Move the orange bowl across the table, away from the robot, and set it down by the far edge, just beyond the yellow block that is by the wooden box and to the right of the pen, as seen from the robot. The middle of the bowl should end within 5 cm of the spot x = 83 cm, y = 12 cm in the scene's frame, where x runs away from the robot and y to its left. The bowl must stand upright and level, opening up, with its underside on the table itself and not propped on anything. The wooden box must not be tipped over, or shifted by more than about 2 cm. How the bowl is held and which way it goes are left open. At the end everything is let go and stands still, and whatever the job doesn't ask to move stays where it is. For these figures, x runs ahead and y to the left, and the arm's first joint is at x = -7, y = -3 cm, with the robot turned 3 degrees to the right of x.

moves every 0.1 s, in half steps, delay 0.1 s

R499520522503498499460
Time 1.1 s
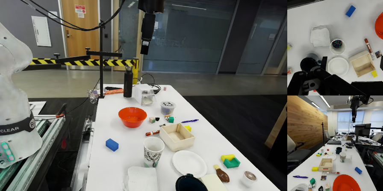C524 R504522369492600503502498600088e389451357

R497542545504498500460
R497550556507498499464
R495562566509496500474
R496566568512496499484
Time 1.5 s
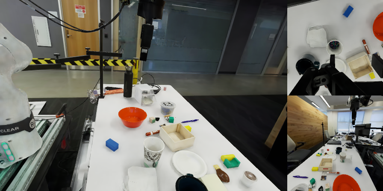C524 R503527374492600504500496600060e389451357

R495572570512496499494
R497556556510498498500
R498560554512498499500
R497564556514498498500
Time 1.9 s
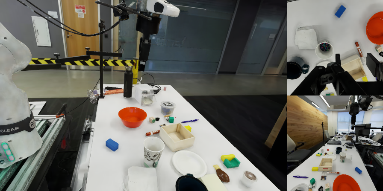C524 R503536382492599508498492600049e390451357

R497572560516496498500
R498560549512494499500
R498564549513492499500
R499568552514492498500
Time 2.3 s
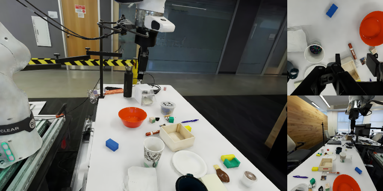C524 R502546389492599514497486599049e392451358

R498576558517492497500
R497562547514492498500
R497566545514492498500
R498568548516492498500
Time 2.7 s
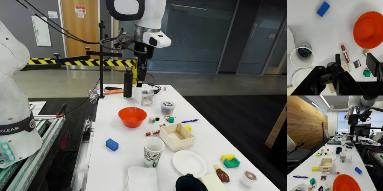C524 R502556396493598520494480598049e396450358

R499578552519492497500
R499564541514492498500
R499570541514492498500
R501572542514492498500
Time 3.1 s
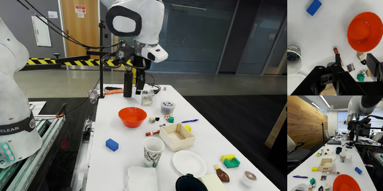C524 R501567402492596526491473596049e401451359

R500580548516492498500
R503568538512494499500
R503572537512494499500
R503576538512494497500
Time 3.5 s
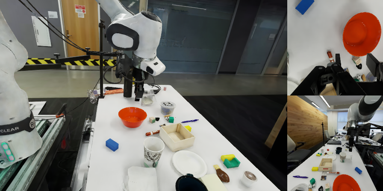C524 R500577407492594532488467594049e408452362

R503584543515492496500
R502570534511494496500
R502574534508494497500
R504578535508494497500
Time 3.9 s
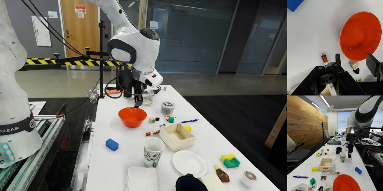C524 R500588412491592537485462591049e416454365

R505582537510494498500
R506572531508496497500
R509566528505496498500
R515556526
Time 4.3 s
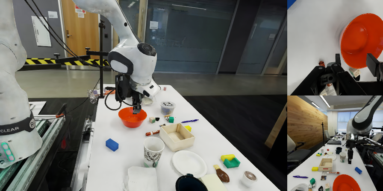C524 R498599415490591540484459590049e424456368

R515548524
R516542523
R515536520
R515530520
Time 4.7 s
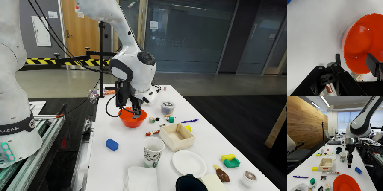C524 R498606417490591540483458589049e430459370

R514524517
R514522517
R514522517
R512522516
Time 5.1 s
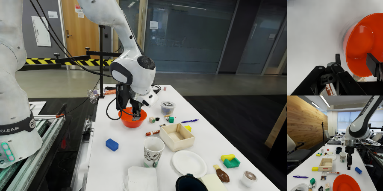C524 R498610418490591540483458589049e433461372

R513516515
R514510513
R515506511
R515502511
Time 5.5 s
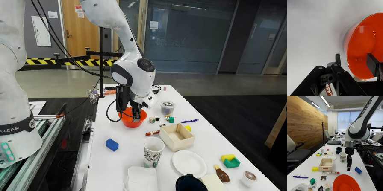C524 R498612418490591540483458589049e435462372

R513502510
R513502510
R509502509
R506504507
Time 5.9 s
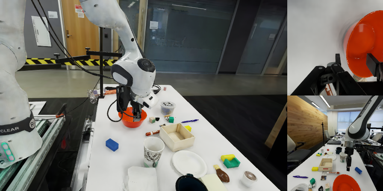C524 R499612419491591541482458589049e435462372

R503502503
hold
hold
hold
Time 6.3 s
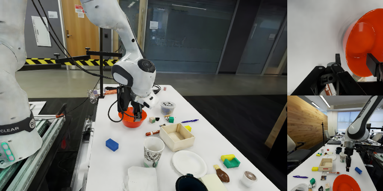C524 R500612420491591541482458589049e436463373

hold
R499522508
R500542515
R500544515
R499550517
R501548518
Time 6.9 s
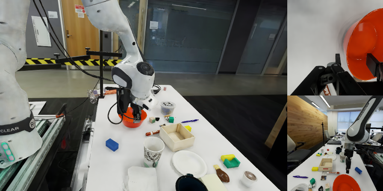C524 R499616421491591541482458589049e439465374

R503542519
R502536516
R503528512
R504522511
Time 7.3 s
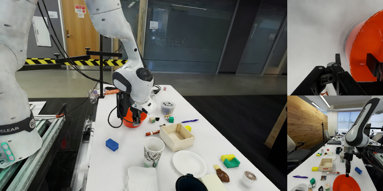C524 R499622424491591541482458589049e443469376

R504518511
R502518510
R502518510
R500520509
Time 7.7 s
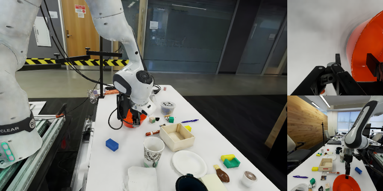C524 R499625425491591541482458589049e445471377

R501514507
R502510505
R504504502
R504500502
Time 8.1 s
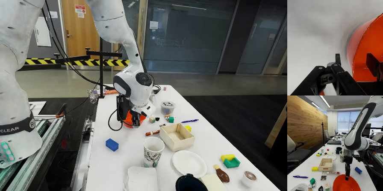C524 R499627426491591541482458589049e447472378

R504498502
hold
hold
hold
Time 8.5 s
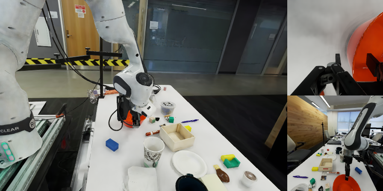C524 R499627426491591541482458589049e447472378

hold
hold
R500500500500500500460
R500500500500500500460
R500500500500500500460
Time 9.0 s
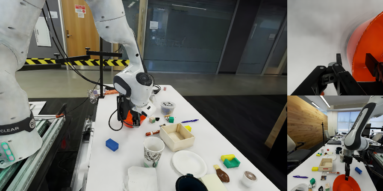C524 R499627426491591541482458589041e447472378

R501500498500500500465
R501500498500500500475
R501500498500500500485
R500500500500500500494
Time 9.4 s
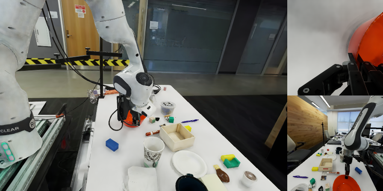C524 R499627426491591541482458589006e447472378

R498500499500500500494
R499500497500500500495
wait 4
R499474497
R499448497
R499422497
R495400498
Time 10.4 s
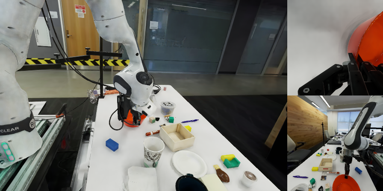C524 R500625426492591541481458589006e446471378

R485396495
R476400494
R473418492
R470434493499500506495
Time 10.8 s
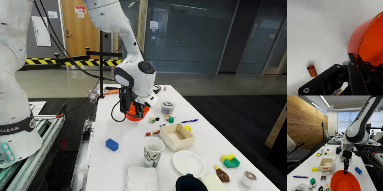C524 R503614427494591542481458589006e439466375

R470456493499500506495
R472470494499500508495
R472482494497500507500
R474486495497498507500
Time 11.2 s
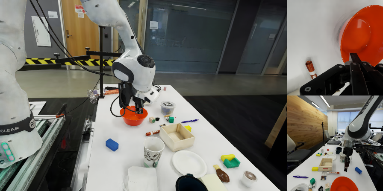C524 R502609427494590543481457588000e435463374

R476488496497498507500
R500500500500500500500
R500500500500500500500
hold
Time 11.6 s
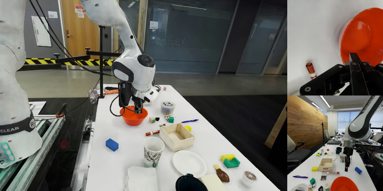C524 R501609426493591542481458589000e434462374

hold
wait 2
R502510501500500500540
R502518501500500500540
R504530502500500500540
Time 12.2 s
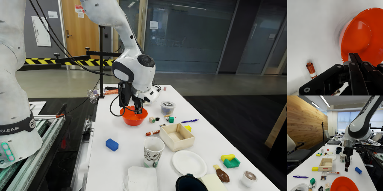C524 R501609426493591542481458589008e435462374

R503542503500500500536
R505556509500500500526
R509566515500500500517
R512570523500500500507
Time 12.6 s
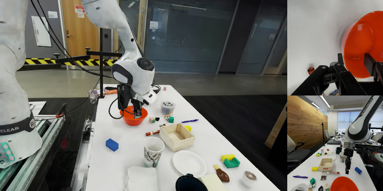C524 R500613426492591542482458589045e437464375

R516568529
R516562529
R517550525
R518542523
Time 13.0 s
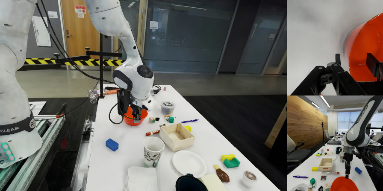C524 R499620428490591541482458589049e442468377

R517536521
R517532521
R515530520
R515530520
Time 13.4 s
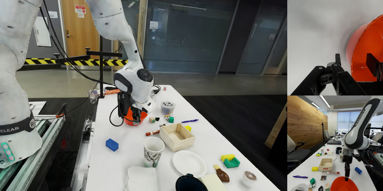C524 R499624429490591541482458589049e445471379

R514530517
R515526515
R514520513
R515516511
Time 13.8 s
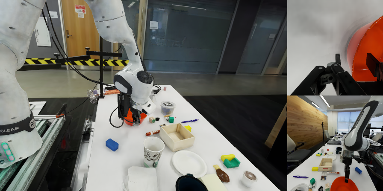C524 R499626430490591541482458589049e447472379

R515512511
R515512511
R515512511
R512512508
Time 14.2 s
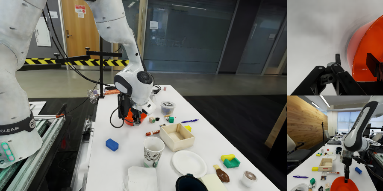C524 R500627431491591541482458589049e447473380

R509510504
R506506501
hold
hold
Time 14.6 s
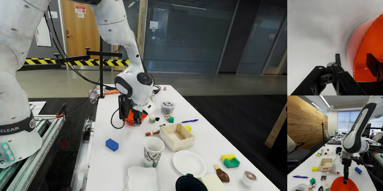C524 R501629432492591541482458589049e449475380

R499496497
R498496499
R496496498
R496496500
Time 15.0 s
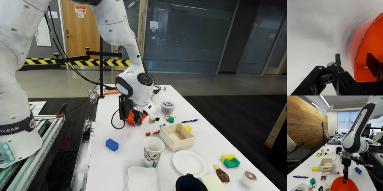C524 R501629432492591542482458589049e449475380

R496496498
R496496498
R496496498
R496496498
R496496498
R496496498
R496496498
R496496498
R496496498
R496496498
R496498498
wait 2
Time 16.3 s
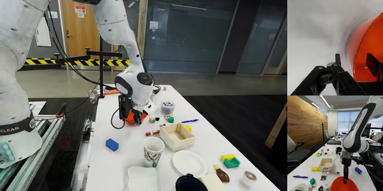C524 R501628432492591542482458589049e449474380

hold
hold
hold
R502500501499500502460
R502500501499500502460
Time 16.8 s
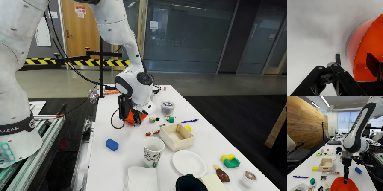C524 R501628432492591542482458589047e449474380

R502500501499500502460
R502500501499500502465
R502500501499500502475
R502500501499500502485
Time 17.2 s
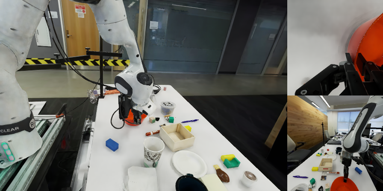C524 R501628432492591542482458589011e449474380

R502500501500500500494
R502500501500500500495
R502500501500500500495
hold
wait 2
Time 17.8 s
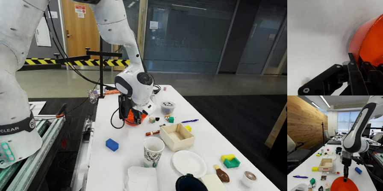C524 R501628432492591541482458589006e448474380

hold
R501474503
R499448502
R499422502
R496404500
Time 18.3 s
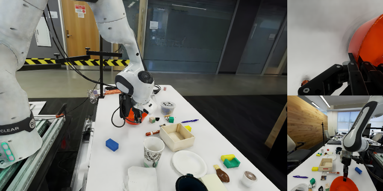C524 R502626432492591541482458589006e447473380

R489408495
R483416490
R481436489
R481454489
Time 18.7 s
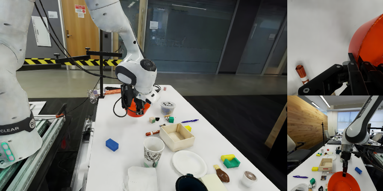C524 R503613433492590542482457589006e439466377

R483474490
R484488491
R486498492
R488500492
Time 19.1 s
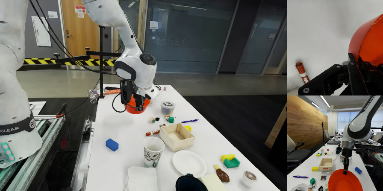C524 R502608433492590542482457589006e435463376

R492500494
R495498496
R499496497
hold
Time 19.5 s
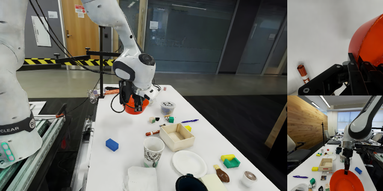C524 R501609432492591541482458589006e435463376

hold
hold
hold
hold
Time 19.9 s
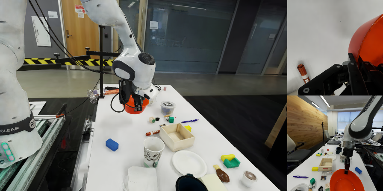C524 R501608432492591541482458589006e434463376

hold
R528488497500504500495
R553474493500510500495
R557472495500510500495
R573468498502516501495
R583472500504520502495
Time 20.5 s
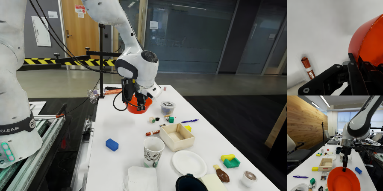C524 R506605430494591541485459590006e434462375

R595474499504524502495
R604480498503528503495
R608488498503532503495
R609496501503532503495
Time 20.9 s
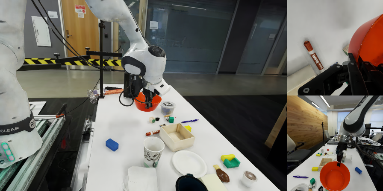C524 R518599428500591542496458591006e435463374

R611504501503534503495
R615508503503536503495
R606512503501534503495
R609514505501536503495
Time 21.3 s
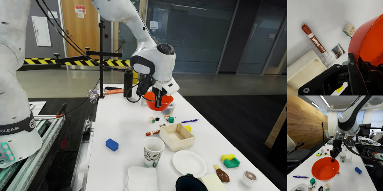C524 R531597427506591542512458590006e439465375

R613516507500538500495
R606518508500534500495
R610520510498534499495
R615522512499536497495
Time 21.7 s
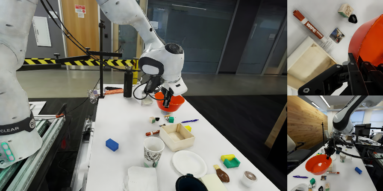C524 R543595426512590541528457586006e444469376

R612522513499536497495
R617526513499534497495
R620530512499534497495
R624530512497534497495
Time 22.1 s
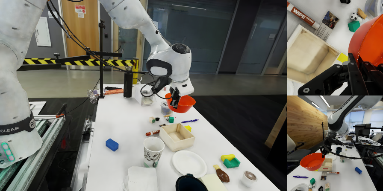C524 R556595426518591538543458580006e448474379

R627536511497532497495
R628540513497530497495
R628544513499528497495
R626556512499524497495
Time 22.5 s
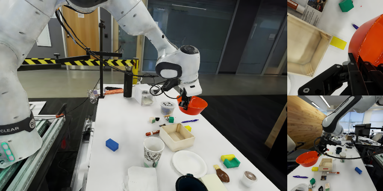C524 R570596426524591534555458573006e454482383

R621564513501518498495
R617570513500514500495
R604586512500510500495
R592598510
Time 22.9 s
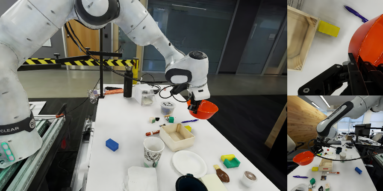C524 R584602425528591531561458567006e461494386

R582604508
R562584508
R547578508
R535570509
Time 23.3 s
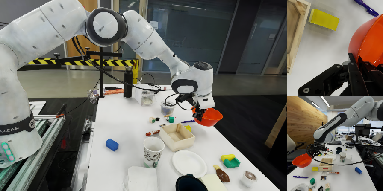C524 R593613425529591529563459566006e467507387

R528566510
R525562509
R520554509
R518548508
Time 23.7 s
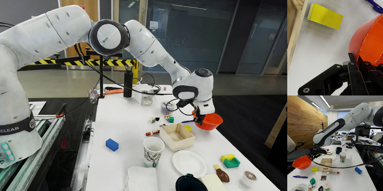C524 R595619425529591529562459567006e469514387

R516544507
R514540508
R514540508
R512542508
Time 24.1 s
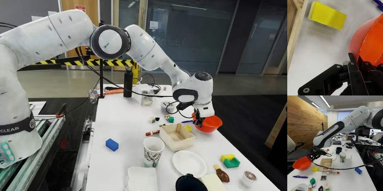C524 R595623425529591529562459567006e470517387

R512540508
R513536506
R515530507
R515524507
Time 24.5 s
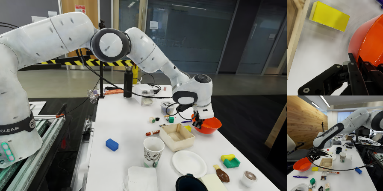C524 R595625426528591529562460567006e471519387

R513522506
R512522508
R510522507
R511520505
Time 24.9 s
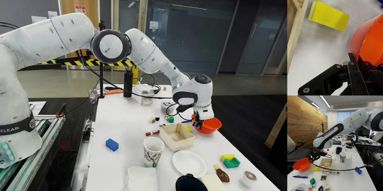C524 R595626426528591529563459566006e471521387

R512512503
R509502504
R505500504
hold
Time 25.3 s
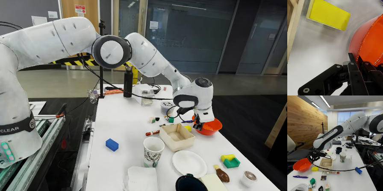C524 R597629426529591531563458565006e472524386

hold
R496498500
R496498500
R496498500
R496498500
R496498500
R496498500
R496498500
R496498500
R496498500
R496498500
R496498500
R496498498
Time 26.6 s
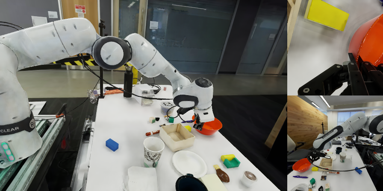C524 R597629427529591531562457566006e472525386

R497498497
R497498497
R497498497
R497498497500500500540
R497498497500500500540
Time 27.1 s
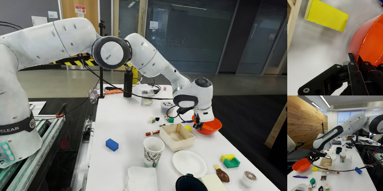C524 R597629427529591531562458566007e472524386

R499498497500500500540
R499500497500500500531
R501502498500500500522
R501504498500500500512
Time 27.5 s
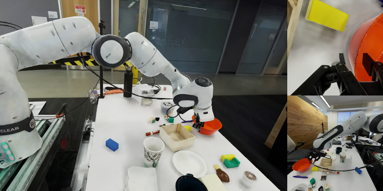C524 R597628426529591531563458566041e472524386

hold
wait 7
R496480494
R489458486
R480426480
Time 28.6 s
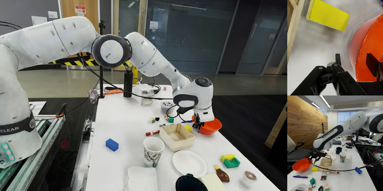C524 R597628426529591531563458566048e471522386

R472398474
R468388475
R462388477
R461406480
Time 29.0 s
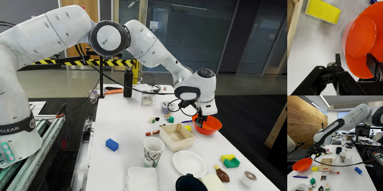C524 R597615423530590531563457565048e470512385

R461422485
R463444490
R468460492
R473478497
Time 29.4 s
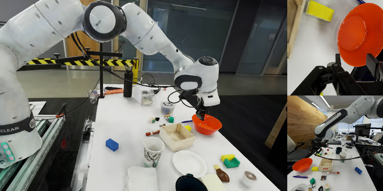C524 R594603421531590531563456564048e467502383

R478490499
R482496501
R485498500
R487496501
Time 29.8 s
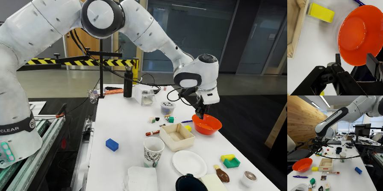C524 R593602421530590531563457564048e466499383

R488494501
R490494502
R493494501
R496496500
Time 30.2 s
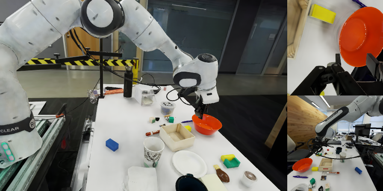C524 R592602421529590531563457565048e465498384

hold
hold
hold
hold
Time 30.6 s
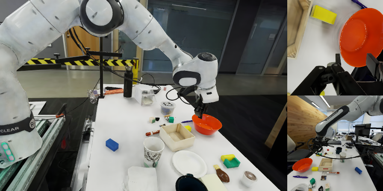C524 R591601421529591531563458566048e465498384

hold
hold
hold
hold
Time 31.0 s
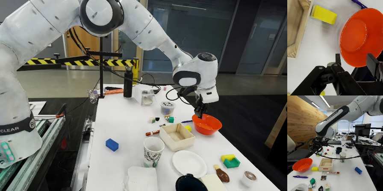C524 R591601421529591531563458566048e465498384

hold
hold
hold
hold
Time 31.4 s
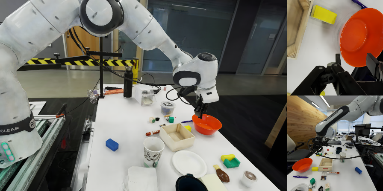C524 R591601421529591531563458566048e465498384

hold
hold
hold
hold
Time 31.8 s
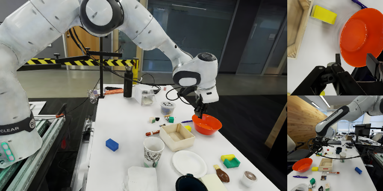C524 R591601421529591531563458566048e465498384

done
